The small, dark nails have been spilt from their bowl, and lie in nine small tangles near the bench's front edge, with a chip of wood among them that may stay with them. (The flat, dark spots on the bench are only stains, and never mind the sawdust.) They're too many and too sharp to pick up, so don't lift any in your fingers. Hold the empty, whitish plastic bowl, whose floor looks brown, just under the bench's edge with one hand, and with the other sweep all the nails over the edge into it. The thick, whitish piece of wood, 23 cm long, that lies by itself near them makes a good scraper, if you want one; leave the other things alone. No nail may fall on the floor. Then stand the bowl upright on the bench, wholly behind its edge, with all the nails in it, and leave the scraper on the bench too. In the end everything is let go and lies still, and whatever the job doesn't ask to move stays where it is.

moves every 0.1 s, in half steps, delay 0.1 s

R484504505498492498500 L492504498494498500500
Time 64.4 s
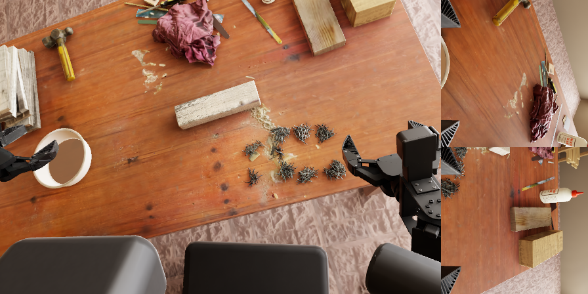C569 R538672307487557581598499517108e523661184 L345675321534559573590501457109e354658201

R467508512496484496500 L484508495488498501500
R447514519494474492500 L478510497484498501491
R434516524495468490500 L478512497480498501491
R453512519496476494500 L484508497486498501492
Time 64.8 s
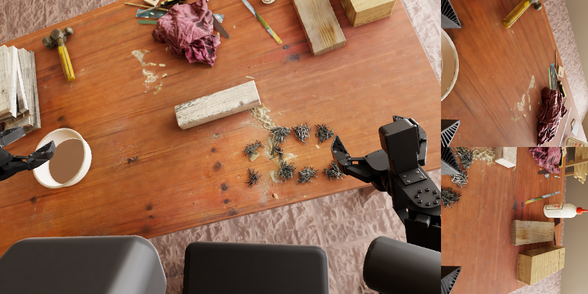C569 R530674310478560577595496530108e529660186 L341677320533565568591497459105e349655204

R453512519494476494500 L484506497488498501491
R441514523494472492500e564482538 L480512495482498499494
R451510517496478492500 L484506497486500501500
R455512517496476492500 L484508497488498501493
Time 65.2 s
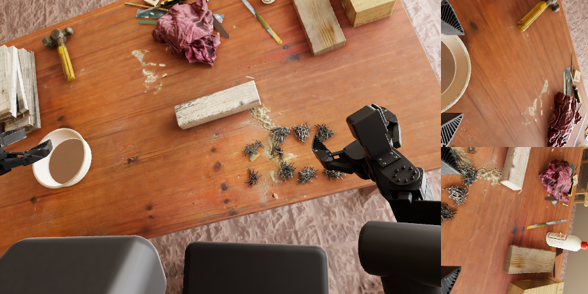C569 R519677314468564570588492547108e539657192 L337679319532572561592493461096e342651208

R441516523494470492500 L482512495484498501494
R455510519494476494500 L484508497486498501500
R453508519494476492500 L484508497486498501493
R443514523495472490500 L482512493482498499495
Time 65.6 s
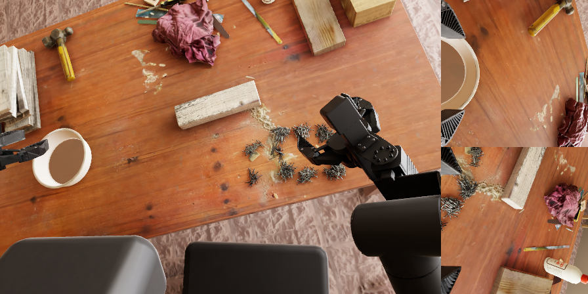C569 R510680317460568562578490561108e547654200 L334680318530578555593490464089e337647211

R453510517496478494500 L484506497488498499500
R451510519496476494500 L484508497486498501493
R441514523494470492500 L480512493482498501494
R455508519496476492500 L484506497488498501495
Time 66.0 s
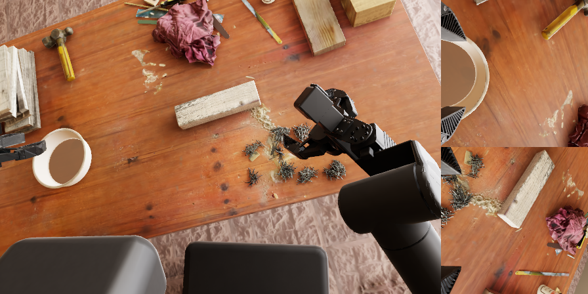C569 R499683320454572551566489575108e553651212 L330682317529584546593486466083e332642215

R455508519496478492495 L484510497486498499493
R441512523494472492495 L480512495482498499494
R455508521496478494500 L480506497486498501495
R457506524498476492500 L484508495486498501493
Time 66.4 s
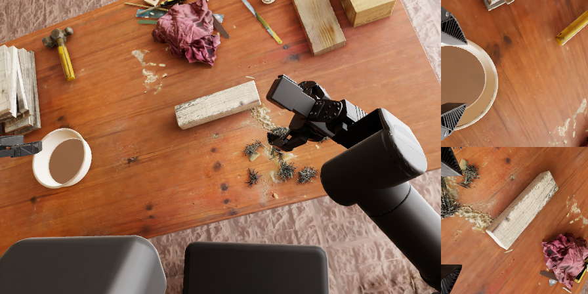C569 R488685324449576540551489585105e555647226 L326684316528588538594483470076e328637220

R444514525497470490500 L482512493482498501494
R457508522496478492500 L484508497488498501500
R455506523496478494500 L482508497486498501493
R440512525494472492500 L480512493482498499494
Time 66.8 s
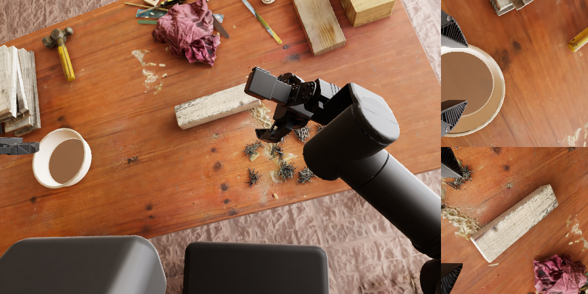C569 R479688327448580528535490593104e554644238 L323686315527592529594481473069e325631225

R453508521496478494500 L482506495486498501500
R451506523498476494500 L482508495486496501493
R444512525497472490500 L480510495484496501494
R453508519496478492500 L482506497488498501500
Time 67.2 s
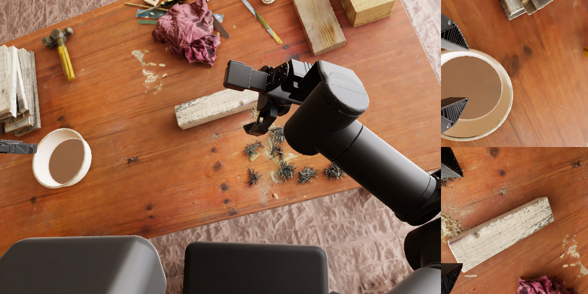C569 R469691331448584516517492598104e549641250 L320688314527594520595478477062e323626230

R451506521496478494500 L482506495486498499493
R444512525496472492500 L480510493482498499494
R451508521496478494500 L480506497486498501500
R461506520496482494500 L484504499490498501493
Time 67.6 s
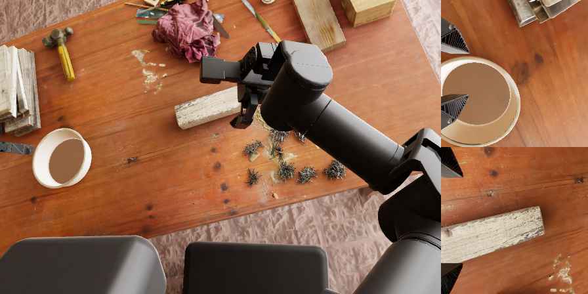C569 R459693334450587504499495600104e540638262 L316690312527596510595476481055e321621236

R465508518498482494500 L486504497490498501494
R463506516498482494500 L486506497490498501500
R471506512498486496500 L488504499492500502500
R479502511498490498500 L490502499494500502500
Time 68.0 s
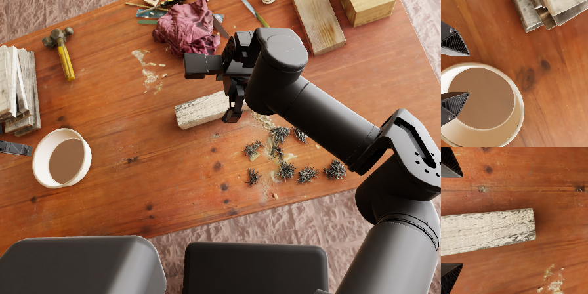C569 R452695337454589496487497599104e532636269 L314691312526596504595475484049e322618241

R483504509498492498500 L490500499494498502500
R485502509500492496500 L492502498
R486502505500494498500 L492502498496500500500
R488500505500494498500 L494502498494500500500e501488512
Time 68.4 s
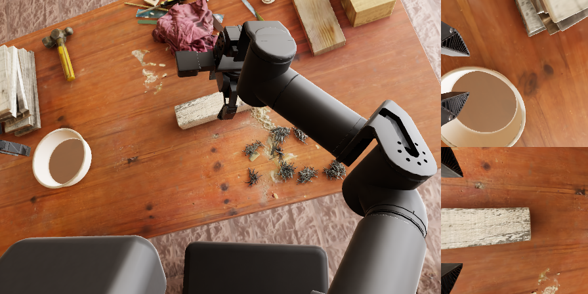C569 R449696339456589493481499598104e527634272 L312691312526597500596475485049e322617244

R488502505 L492502500
R488500505498494498500 L490500501496498502500
R488502503498494498500 L492502498
R494500506
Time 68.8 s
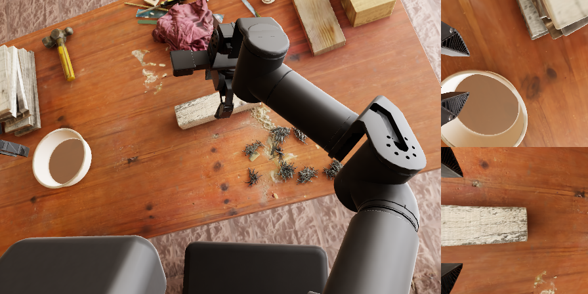C569 R447696339457590490477500597104e525633274 L311692311525597497596474487049e322616246

R496500502
hold
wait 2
R500510502500500500492 L502516502498500500493
R500520504500500500492 L504532504500500500493
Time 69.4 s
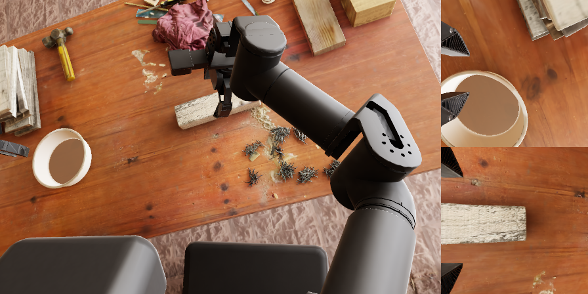C569 R446696340457590490477500597103e523633275 L311692311525597497596474487048e323616246

R502534504500500500488 L508542504500502500490
R500538502500500500491 L510540503500500500493
R500528500500500500495 L506526502
R498522498500500500492 L506520500500500498493
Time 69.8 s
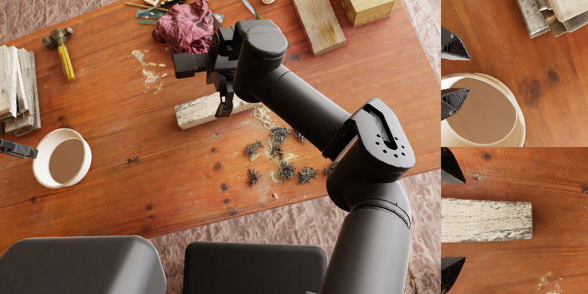C569 R446702341457590490477500597091e522634274 L312700312525597497596475487039e325620247

R500520500500500500493 L504520500500500500494
R500522498498500500495 L506522498
R500516498 L506516500
R498514498500500500495 L504512500500500498495
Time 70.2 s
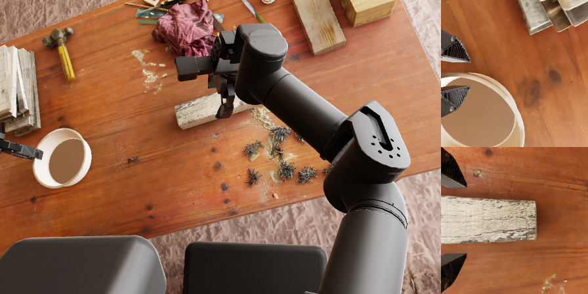C569 R446705341457590490477500597085e521635274 L313704312525597496596475487033e326622248

R498512498500500500495 L504512500500500498495
R500512498 L502512500
R500512498 L504510500
R500512498e502494504 L502510500
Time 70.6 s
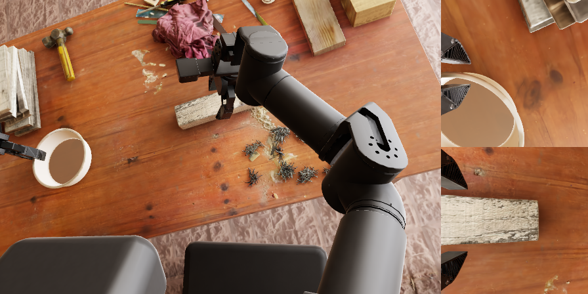C569 R446707341457590490477500597081e520636274 L314706312526597496596474487029e326624248

R498512498e502494504 L502510500
R504504502500500500460 L502506500502500500472
R504500502500500500460 L502502500502500500472
R502500500500500500460 L502498502500500500481
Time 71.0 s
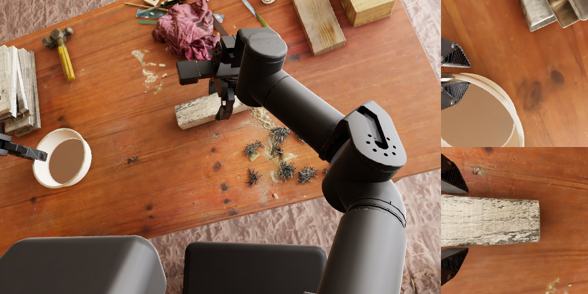C569 R446709340457590490476500597068e520635274 L314708312526597497596474487014e327625248

R504500500500500500460 L500498500500500500494
R504500500500500500460 L500498500500500500494
R504500502500500500460 L500498502500500500493
hold
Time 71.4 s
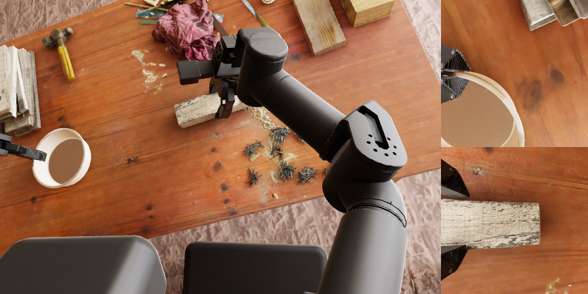C569 R446709340457590490476500597063e520635274 L314708312526597497596474487007e327625248

hold
hold
hold
R500494500 L500478498
R500488500 L500456498
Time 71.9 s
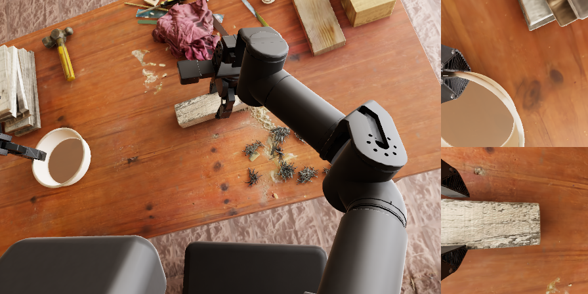C569 R446709341457590489476500597063e520635274 L314707312526597497596474487007e326624247

R498478500 L524454493
R496472502 L553468485
R496476502 L553482483
R498478502 L549490481
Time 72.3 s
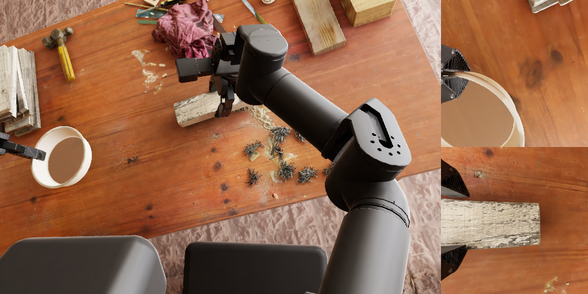C569 R446706340458590489476500597063e521634275 L321701310527596497595473487007e324621245

R500478500 L555490479500502504493
R502474502 L574490474e483454487
R500480502 L555492479e489468489
R504484502 L555492479
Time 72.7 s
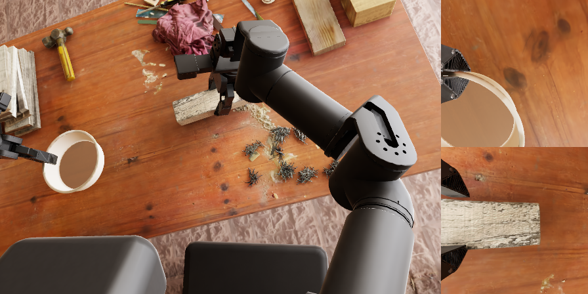C569 R447702340458590489476500597063e523633275 L332700306526596496595474486007e321613243

R510484503 L559496479
R516482503 L566500476
R510486503 L541502484
R514490503 L541500484500502500493
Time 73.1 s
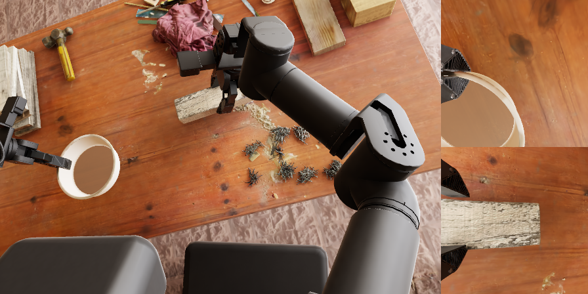C569 R449700341458590489476500597063e525632275 L344699302526597496596474486007e320611241

R522494501 L557498481e493474490
R528494504 L568500474e491472489
R518496501 L537502480
R516498499 L543502482
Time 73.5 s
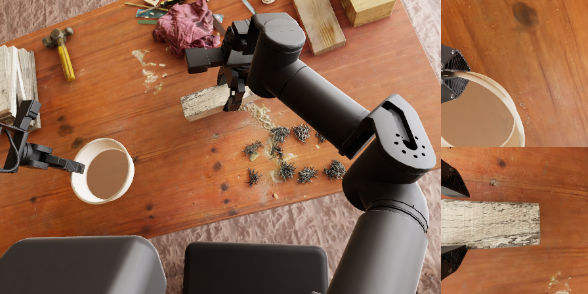C569 R454699341458590490477500597063e528632274 L355699298526597496595474485007e319608239

R522498497 L557502479
R530498500 L570502470500504500493
R518498501 L543502478
R516498501 L545502481
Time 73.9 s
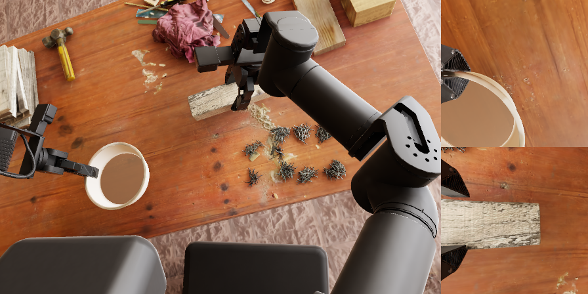C569 R459699341458590490477500597063e531631273 L366699295526597496595474484007e318608238

R522498499 L557502479
R532498500 L572502470
R520498499 L549502479
R516498499500502500490 L551502479
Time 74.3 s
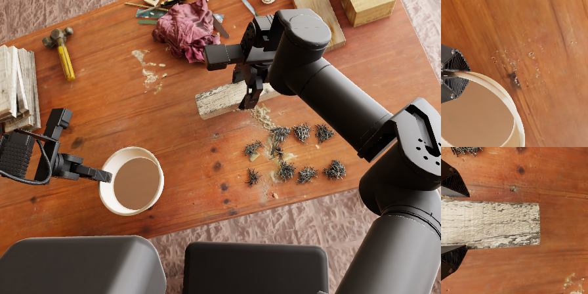C569 R464699342458590490477500597063e534631272 L377699291525597497595475484007e319609238

R520498499 L561502477
R530498502 L576502470
R520498501 L549500479
R520500501 L551500479498504498494
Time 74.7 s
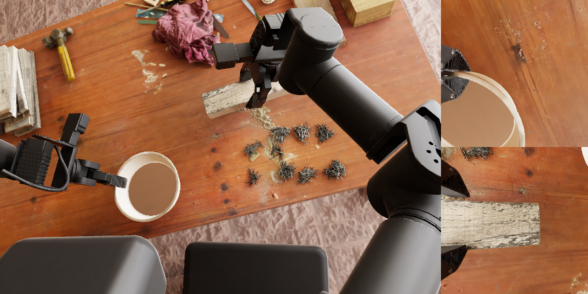C569 R469699342458590490477500597063e536631270 L388699287525597497595475484007e320613239

R522500499 L559500479
R530500500 L580500473
R520498499 L551498483
R520498501 L551498481
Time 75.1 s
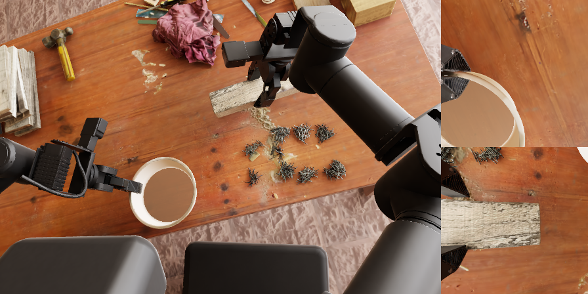C569 R474699342458590490478500597063e539630269 L399699283525597496595475483007e322619241

R524498501 L559500481
R530500502 L578498470
R518498501 L551498479
R518498499 L551498481500504498494
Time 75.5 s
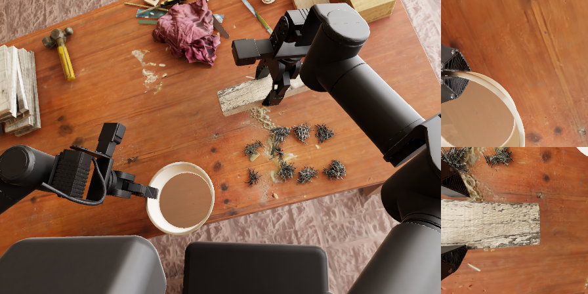C569 R479699342458590490478500597063e541629268 L410699279525597496595475483007e326627243

R524498499 L561500479
R532500502 L578498472
R520500501 L551498481
R518498501 L551498481e521518523
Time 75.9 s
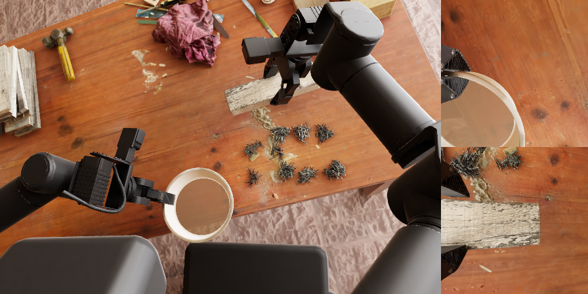C569 R484699343458590490477500597063e543629267 L421700275525597495595474482007e331635245

R524498499 L559498481e530522532
R532500502 L574496472
R520500501 L549498481
R518498501 L551498481
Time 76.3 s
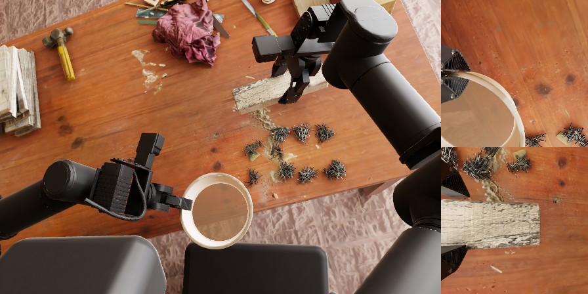C569 R489699343458590490477500597063e544628266 L433699272525597496595474482007e338640250

R522498499 L559500481500502500494e540518536
R532498502500502502490 L576498470e550518545
R520498501 L545498483
R520500501 L547498481
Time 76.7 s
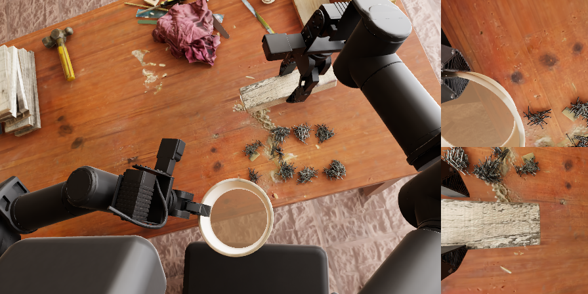C569 R494699343458590490478500598063e546627266 L444700268526597495595474481007e346645255

R522498499 L559500481e550516535
R532498502 L576498472e562516542
R520498501 L545500485
R520498503 L545500483500504500494
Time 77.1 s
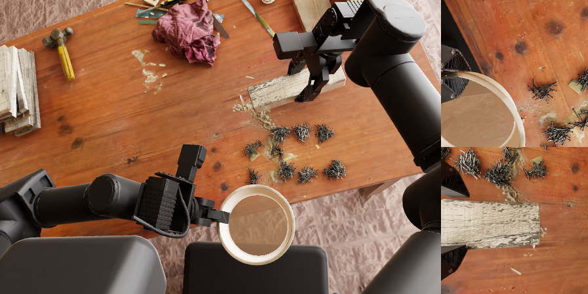C569 R499699343457590490478500598063e547627265 L456699264526596495595474481007e355648261

R524496503 L557500481e558508533
R532496504 L574498474e570506540
R520494503 L545500485
R518496503 L545500483
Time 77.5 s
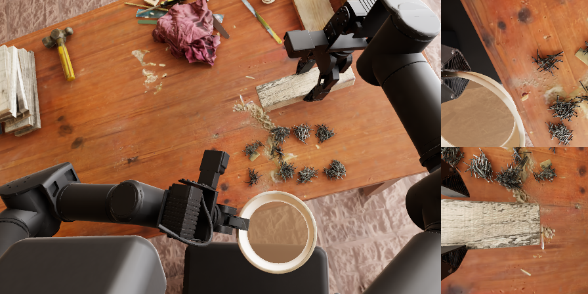C569 R504699343457590490478500598063e548626265 L467699260526596495594473480007e366650266

R522496503 L557502481e564500530
R532496504 L572500472e576494534
R520494505 L545500487
R520494505 L545508485
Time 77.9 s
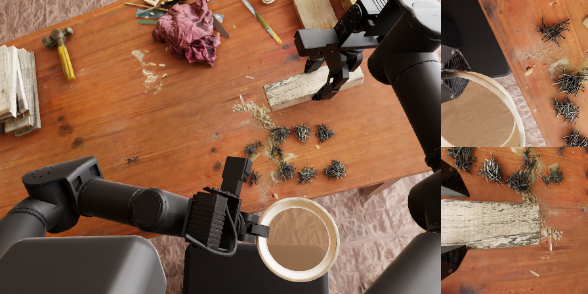C569 R509700343457590490478500598063e549626264 L478699256526596495594474480007e377650271

R522496503500502500490 L557516483e563494518
R528496504 L568518472e575488520
R524498503 L545540485502496502494
R522500503 L527562490500492502494
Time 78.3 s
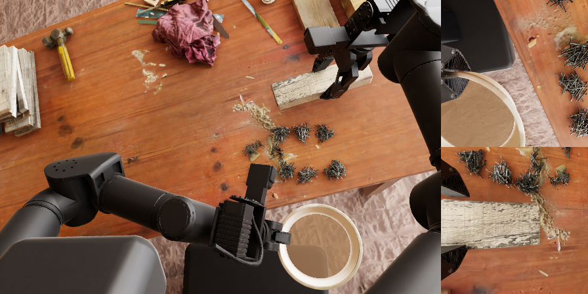C569 R514700344458590490479501598063e549625265 L489703253526596495594473480007e388650273

R518502503 L515570489500490502494
R512506501 L515568489500490502494e517512487
R506508500 L513572489498488502494e517512487
R502510498 L508572492500490502494
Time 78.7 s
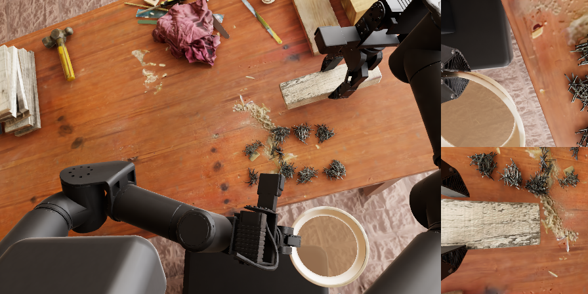C569 R519701344458590490479501598063e549625265 L493716252526597497596474487007e392653270

R500518496 L508572496500488500494
R498522494 L510566501498488500494
R496516496 L506544502498490502494
R496514496 L505518516500484502494
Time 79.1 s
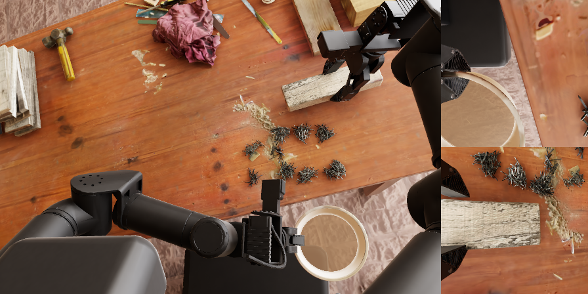C569 R520704343458590491479501598063e548626265 L495729252526597499596474495007e394656266

R494516498 L504506528500478500494
R496516496 L502502532500476500494e499514480
R494510496 L503502522500484500494e499512484
R494508498 L501502514498488500494
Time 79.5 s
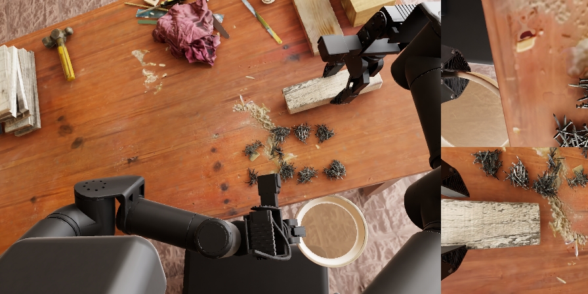C569 R520706342458590491479501598063e547627265 L496731257526597503596474508007e395658263

R496508498 L499500518500490500494
R496506498 L501498518500490500494
R494504498 L499500514500490500494
R494504500 L501500512500492500494
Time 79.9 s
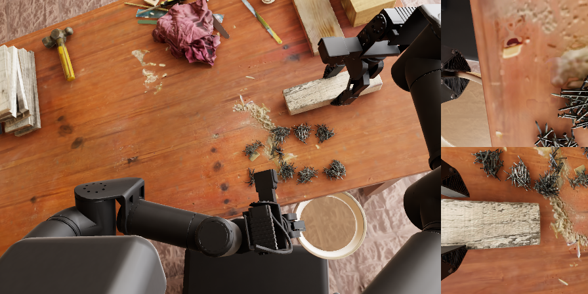C569 R520707342458590490479501598063e547627265 L496731260525597505596474514007e395658262

R496504500 L501498510498494500494
R496504500 L501498512498492500494
R494504500 L501498510500492500494
R494504500 L502500504
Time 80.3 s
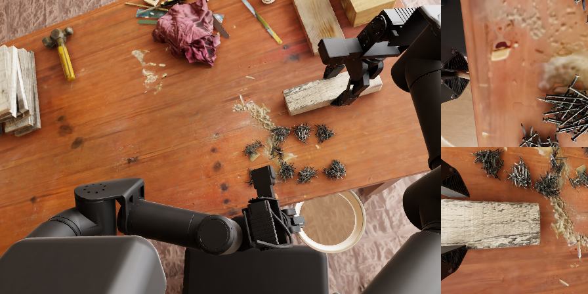C569 R520708342458590491480501598063e547627265 L496731263525597506595474519007e395659262

R494502500
R494502500
R494500500
R494500500
R496500500
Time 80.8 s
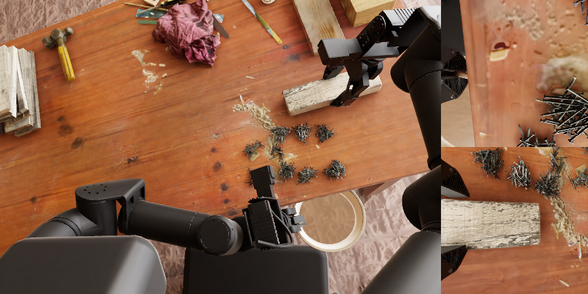C569 R520708342458590490479501598063e547627265 L496731263525597506594474520007e396659261

hold
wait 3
R499500478
R501500456
R508502432
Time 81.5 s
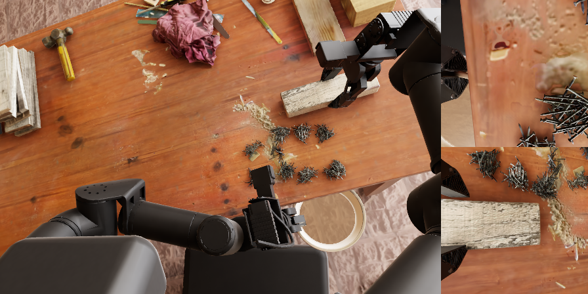C569 R519708340457590491479500598063e550628262 L496731263525597506594474520007e396659261

R508502424
R507502448
R507502448
R506500438
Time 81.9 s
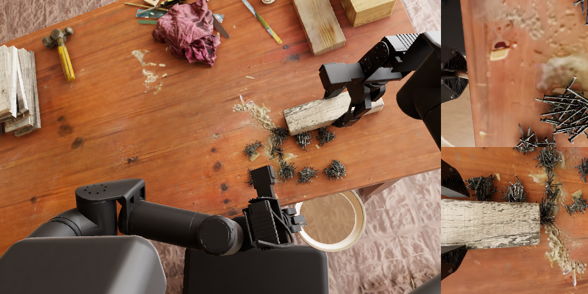C569 R519708328457590491479500598063e560627251 L496731263525597506594474520007e396659261

R509502448
R507502446
R504498436
R509502448 Le499494510
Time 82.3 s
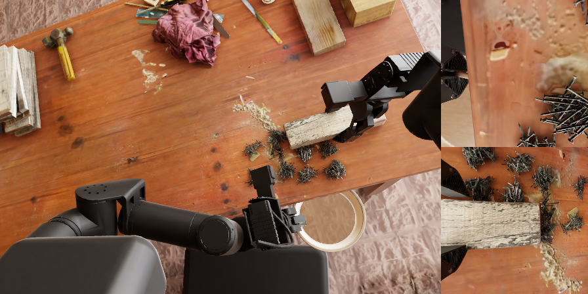C569 R520708318457590491479500598063e566624242 L496731263525597506594474520007e396659261

R507502456 Le499494510
R505500454
R507502446e520484457
R507502448e518484461
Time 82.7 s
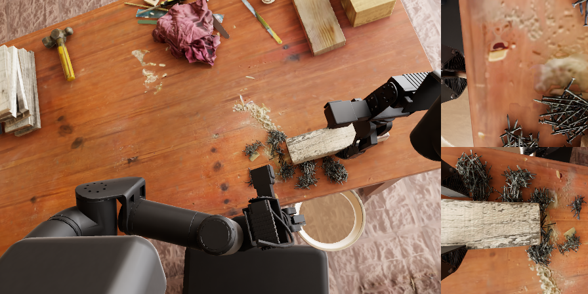C569 R520708308457590491479500598063e570620235 L496731263525597506594474521007e396658262

R505502452
R507502452
R507502452
R507502450
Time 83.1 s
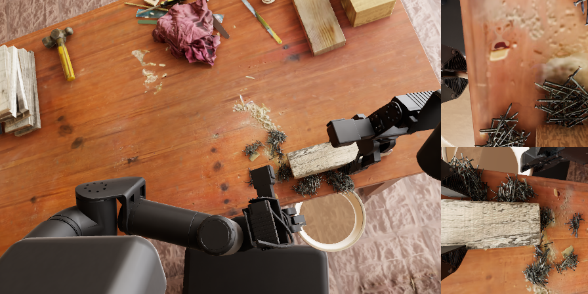C569 R520708299457590491479500598063e574616228 L496731263525597506594474520007e396658262

R507502450
R507502450
R507502452
R505502454
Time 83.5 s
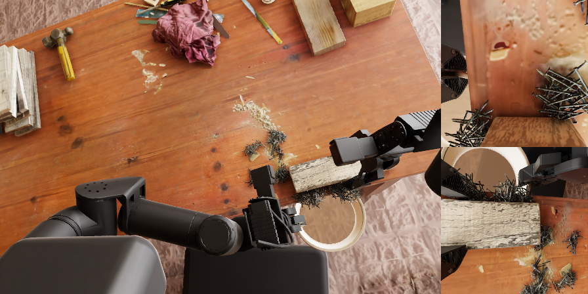C569 R521708291457590491479500598063e576610224 L496731263525597506594474520007e396658262

R505480480
R504460504
R488460537
R467472554
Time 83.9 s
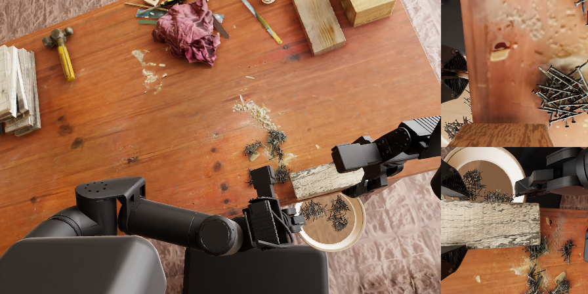C569 R521704288457590490479501598063e577607222 L496731263525597506594474520007e396658262

R459482550
R457488550 L488498499
R455494553 L476498497
R447496559 L466502496
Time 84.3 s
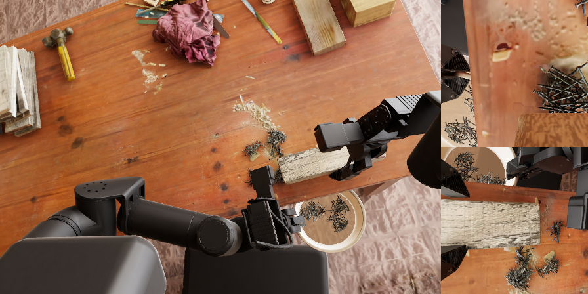C569 R514701297458590490479501598063e574613228 L495730263526596506594474520007e395658262

R464496542 L474504495
R464496540e476540527 L472504492
R459500546e468548536 L465504490
R443498555 L455504489
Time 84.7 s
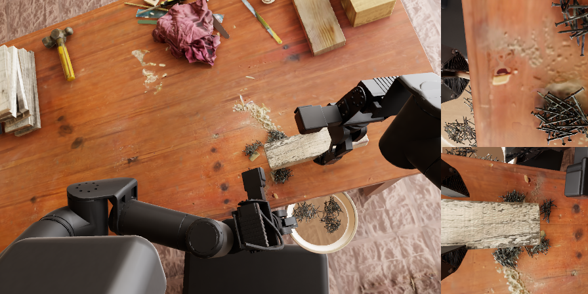C569 R506701306458590490479501598063e570622235 L490730262526596506594473520007e390658262

R464498538 L468504492
R466496540 L468504492
R459500548 L462502492
R445496557 L457504489
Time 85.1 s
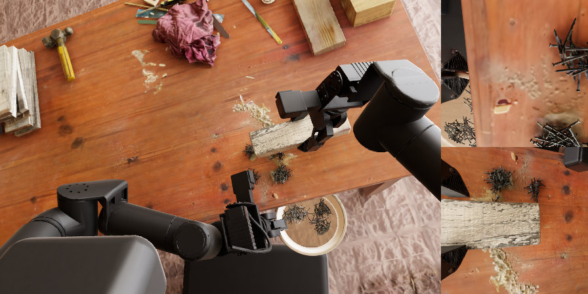C569 R497701315458590490479501598063e563628243 L484730261526596506594474520007e384658262

R464496538 L470502492
R466496538 L470502492
R459500548 L464502492
R447496553 L459504490
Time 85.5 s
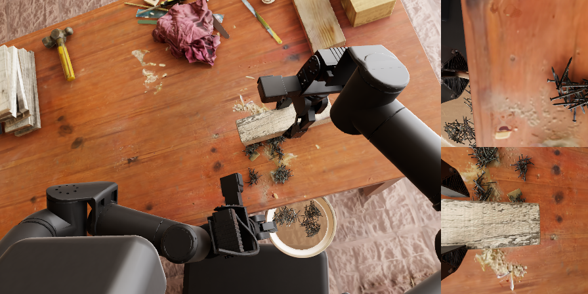C569 R489701323457590490479501598063e556632251 L477730260526596506594474520007e378657261

R464496538 L471504490
R474504531 L472502492e478490505
R476512527 L470502492e476488507
R475512523 L470502494
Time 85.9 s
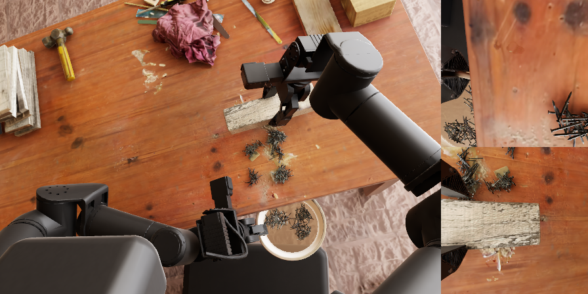C569 R481702331457590490479501598063e548634258 L472730258526596506594474520007e373656261

R479508519 L478502497
R491512510 L488502499
R498514502 L494502502
R502516498 L496502500
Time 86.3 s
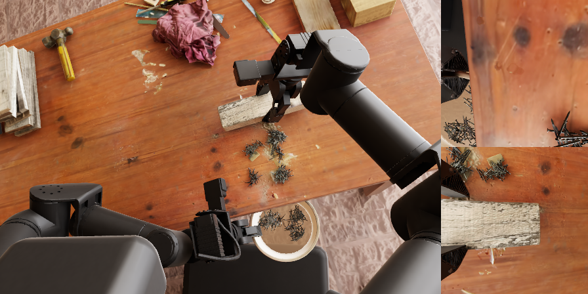C569 R478704333457590491479500598063e544635261 L469730257525597506594474520007e370655261

R500514496 L496502500
R500512496
R502512496
R502514496 Le501492512
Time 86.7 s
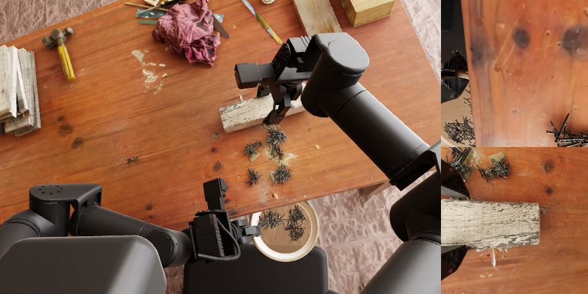C569 R478706333457590491479500598063e544636261 L468731257525597506594474520007e369655262

R500512496 Le503492514
R500506498
hold
Re498508496
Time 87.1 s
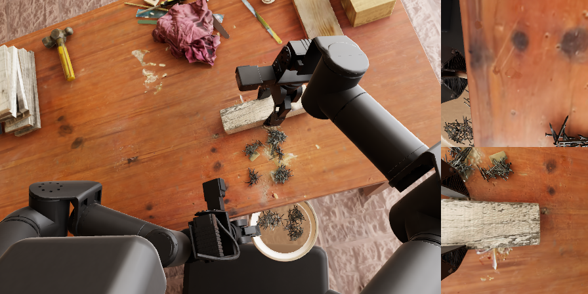C569 R478708333457590490479500598063e544636260 L468731257525597506594474520007e370654263

Re498508496
hold
hold
hold
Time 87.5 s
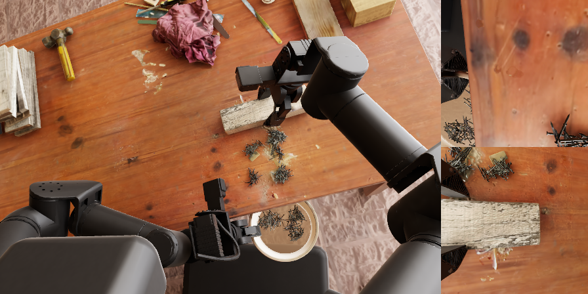C569 R478708332457590490479501598063e544637260 L468731257525597506594474520007e370654263

hold
R505500482
R508500464
R515502445
R516502437
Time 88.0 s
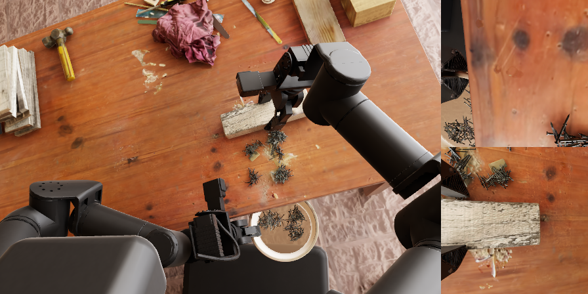C569 R479708328457590491479500598063e547637257 L468731257525597506594474520007e370654263

R516504431
R516504431
R518502431
R518502435
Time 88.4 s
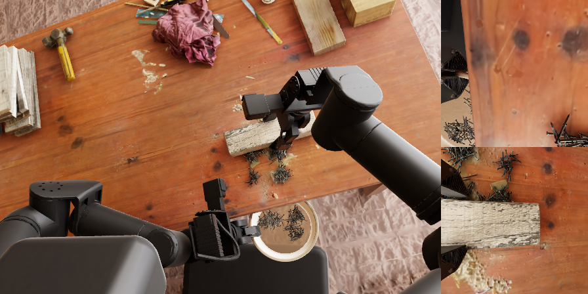C569 R482708315457590491479500598063e555637248 L468731257525597506594474520007e370654263

R513502457
R510502465
R508502466
R510502465
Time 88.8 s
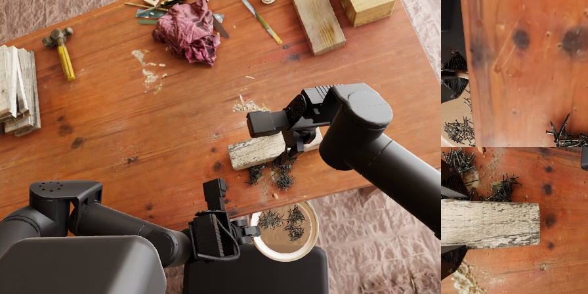C569 R484708307457590491479500598063e560635242 L468731257525597506594474520007e370654263

R508502470
R507502482e507502480
R505502484e505504482
R505502484
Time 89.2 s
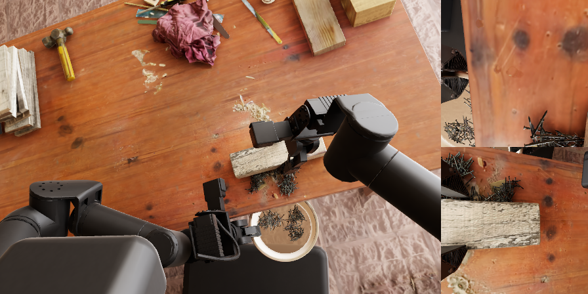C569 R485708302457590490479500598063e562634238 L468731257525597506594474520007e370654263

R505500484
R507502486
R505502484
R505502484
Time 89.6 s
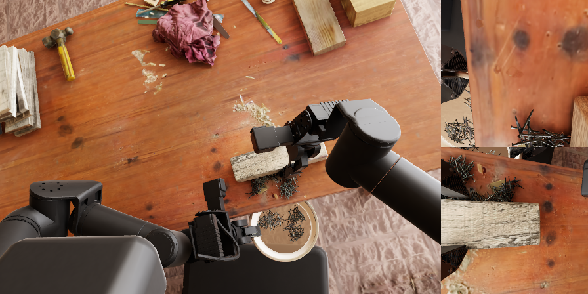C569 R485708299457590491479500598063e563634236 L468731257525597506594474520007e370654263

R505500490
R504500496
hold
hold
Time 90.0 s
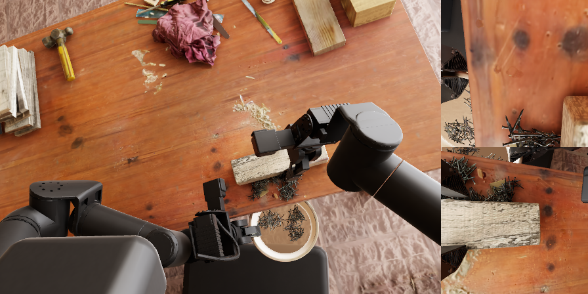C569 R486708298457590490479500598063e564633234 L468731257525597506594474520007e370654263

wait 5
R503500484
R506500470
R508502460
R508502460
R508502460
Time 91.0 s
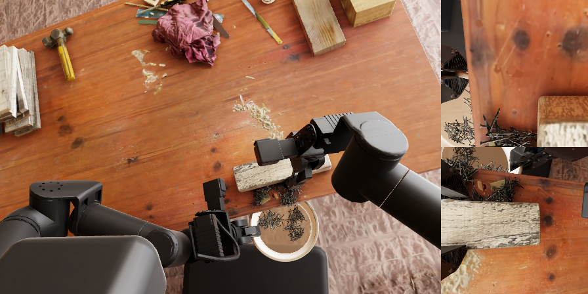C569 R487708293457590491479500598063e566631231 L468731257525597506594474520007e370654263

R508502460
R505502474
R505500476
R505500478
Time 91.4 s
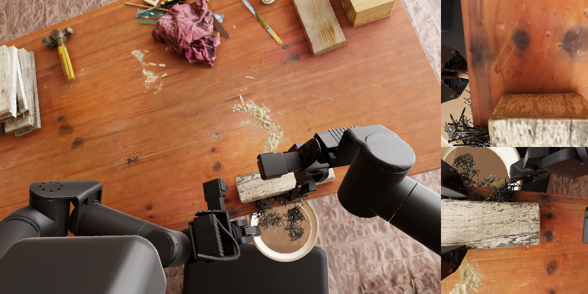C569 R488708286457590491479500598063e569627227 L468731257525597506594474520007e370654263

R507500476
R503500484
R501500486
R501500486
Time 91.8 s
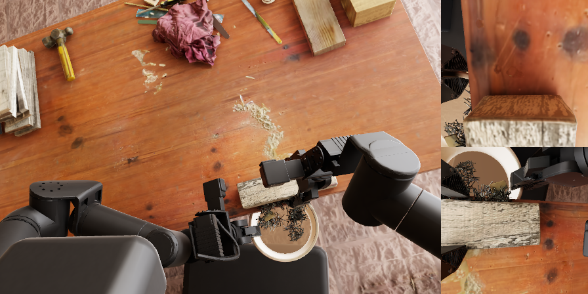C569 R489708283457590491479500598063e571625225 L468731257525597506594474520007e370654263

R505502486
R503500486
R503500486
R501500488
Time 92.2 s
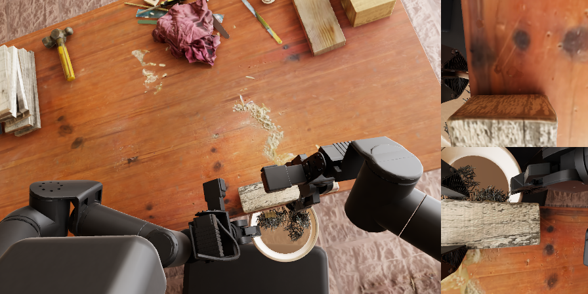C569 R490708280457590491479500598063e572623224 L468731257525597506594474520007e370654263

R500500494
hold
hold
hold
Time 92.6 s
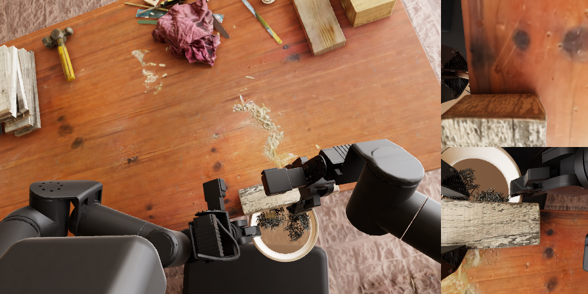C569 R490708279457590490479501598063e572622223 L468731257525597506594474520007e370654263

R509492517 L505500480500508500494
R516486531 L510500461500516500494
R533482552 L511498443500522500494
R541480558 L512494439500524500494
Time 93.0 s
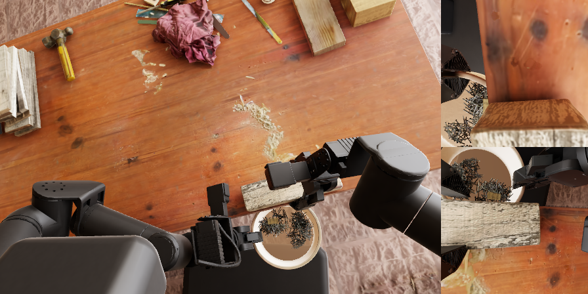C569 R493706283457590489479501598063e572622224 L470731251526597504596474512007e372655263

R537482552 L511494449498520500494
R543488549 L507470474500516500494
R551494545 L500446494500512502494
R557498547 L504436500500512500494
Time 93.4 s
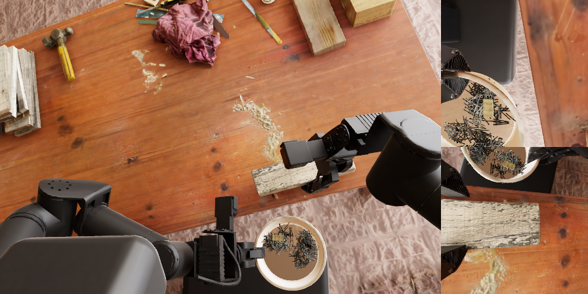C569 R502704293457590490478501598063e572621226 L471725244525597500597475500007e373654265

R558498543 L506432506500512498494
R557498545 L503428510500512498494
R554498543 L501432514502510498494
R544502537 L495436522502510500494
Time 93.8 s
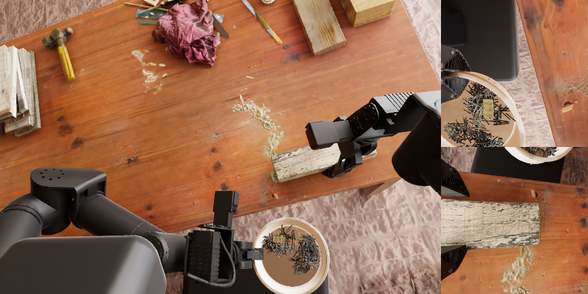C569 R512704299457590490479501598063e572621228 L471713245526597498596474493007e374649270

R536506532 L488436527500510500494e493448548
R530506528 L490442533502508500494e493442550
R517512521 L477466551
R509518515 L462488560
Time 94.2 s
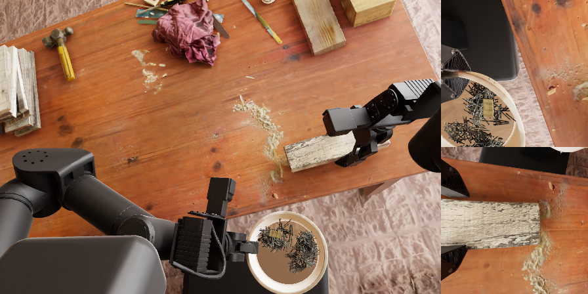C569 R520705305457590490479501598063e571623230 L470702249526597496596474487007e372641278

R504524508 L456496572
R502514506 L460496570e445442515
R500504504 L460498572e449442511
L454500573
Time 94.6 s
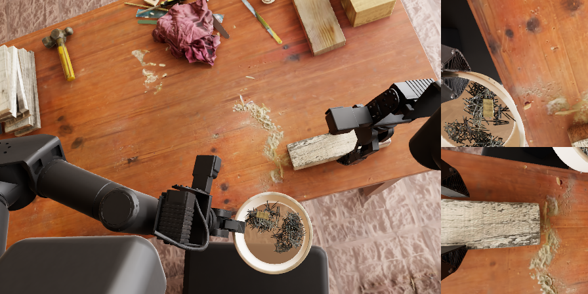C569 R521708306457590490479501598063e570625231 L462700261526596496596474486007e362632280

Re496510496 L454502571
Re496510496 L456500572
L458500572
L458500572
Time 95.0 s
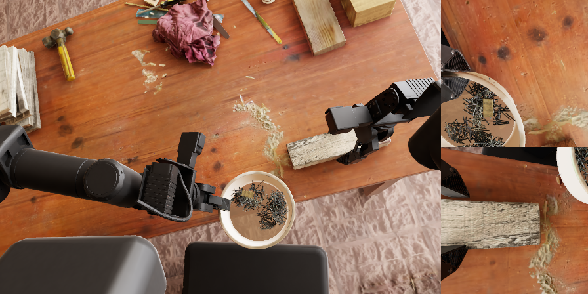C569 R520708306457590490479501598063e569626231 L454701273526597496596474486007e353624280

L456500572
L456500570
L456500570
L458500566
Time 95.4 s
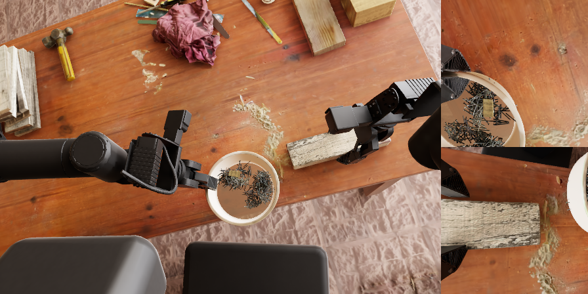C569 R520708307457590491479500598063e569626231 L445701287526597496596474486007e347618278

L463500558
L476500539e490500491
L484508529e494508494
L487518523
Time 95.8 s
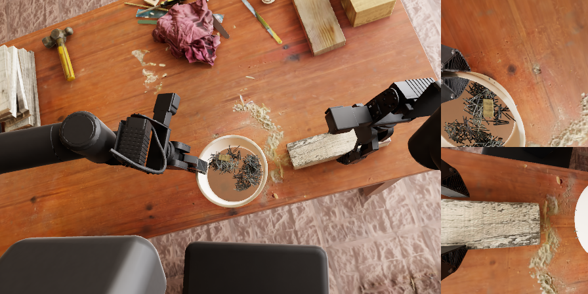C569 R520708306457590490479500598063e569626231 L440701295525597497596475486007e345616278

L485518521
L489512513
L494514508
L496516504
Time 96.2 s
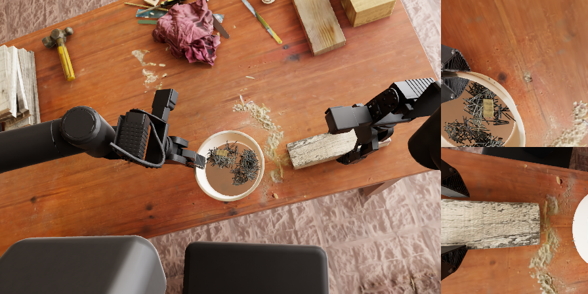C569 R520708306457590490479500598063e569626231 L438704299525597497596474486007e345616277

L498516502
L498514500
L498514502
L496514502
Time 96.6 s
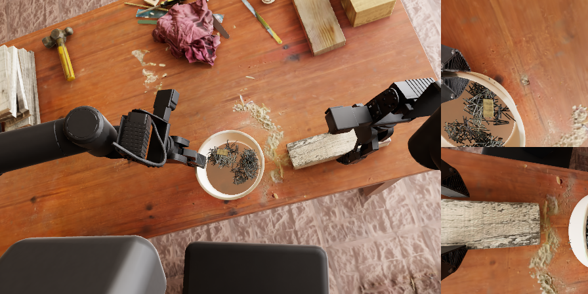C569 R520708306457590490479500598063e569626231 L438706300525597498596475487007e346617277

L496512502
L498508500
L500504498
L498502498
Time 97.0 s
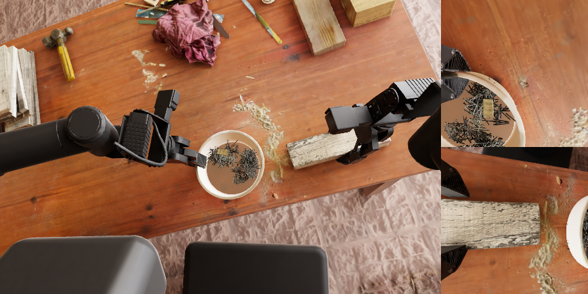C569 R520708306457590490479500598063e569626231 L438707300525597497596474487007e346618278

L496502498
L496502498
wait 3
R500500500500500500522 L498502500500500500522
R500500500500500500522 L500502500500500500522
R500500500500500500520 L500500500500500500518
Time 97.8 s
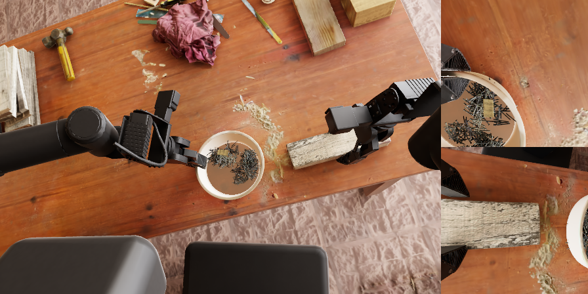C569 R520708307457590491479500598069e569626231 L438708300525597497596474487015e346618278

R498502498500500500509 L500500500500500500507
R498502498
R500502498
hold
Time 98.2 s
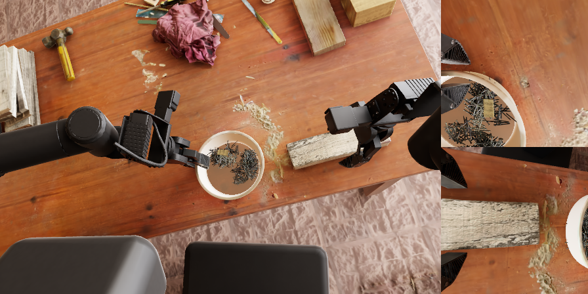C569 R520708306457590491479500598083e569626231 L438708300525597497596474487027e346618277

hold
R500484500 L496484502
R502466500 L492468502
R508440504 L486442505
R516422507 L482422507
R531420512 L481414511
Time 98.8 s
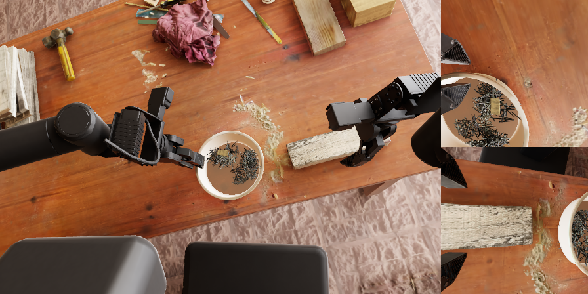C569 R521701306457590490479501598083e571622230 L435700299525597496596475487028e343614276

R543424515 L481414511
R539442514 L485432509
R531456514 L490448507e487492489
R516476507 L496472504e492504492
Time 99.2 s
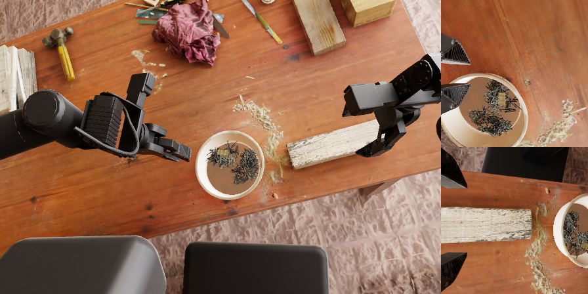C569 R527688308457590490479501598083e573616229 L432686300525597497596475487028e339608274

R506488504 L502490502
R500496500
hold
hold
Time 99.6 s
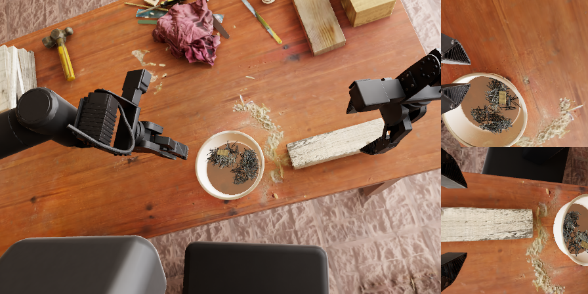C569 R529686308457590490479501598083e574615229 L431684301525597497596474487028e338609273

hold
hold
hold
hold
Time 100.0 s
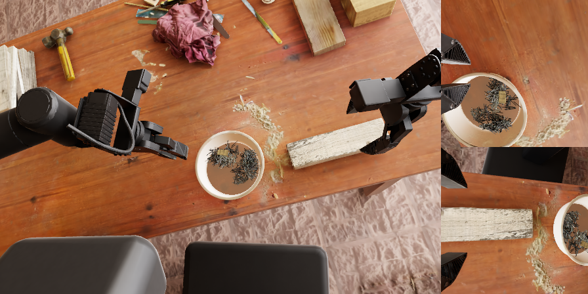C569 R529686308457590490479501598083e574615229 L431684301525597497596474487028e338609273

hold
hold
hold
hold
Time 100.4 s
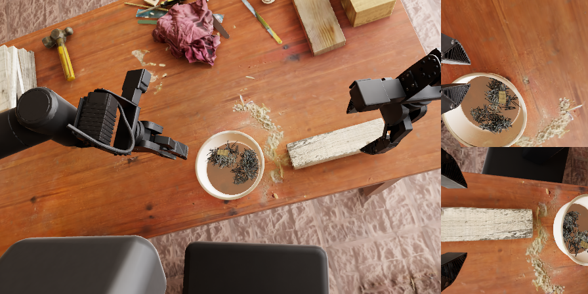C569 R529686308457590491479500598083e574615229 L431684301525597497596474487028e338609273

hold
hold
hold
hold
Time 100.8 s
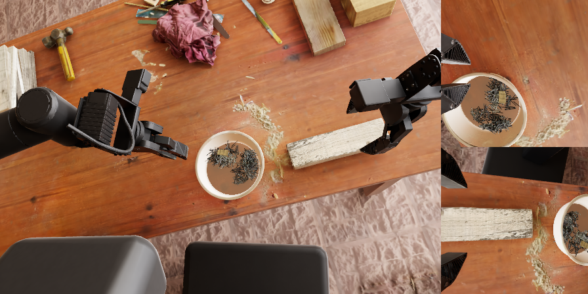C569 R529686308457590491479500598083e574615229 L431684301525597497596474487028e338609273

done
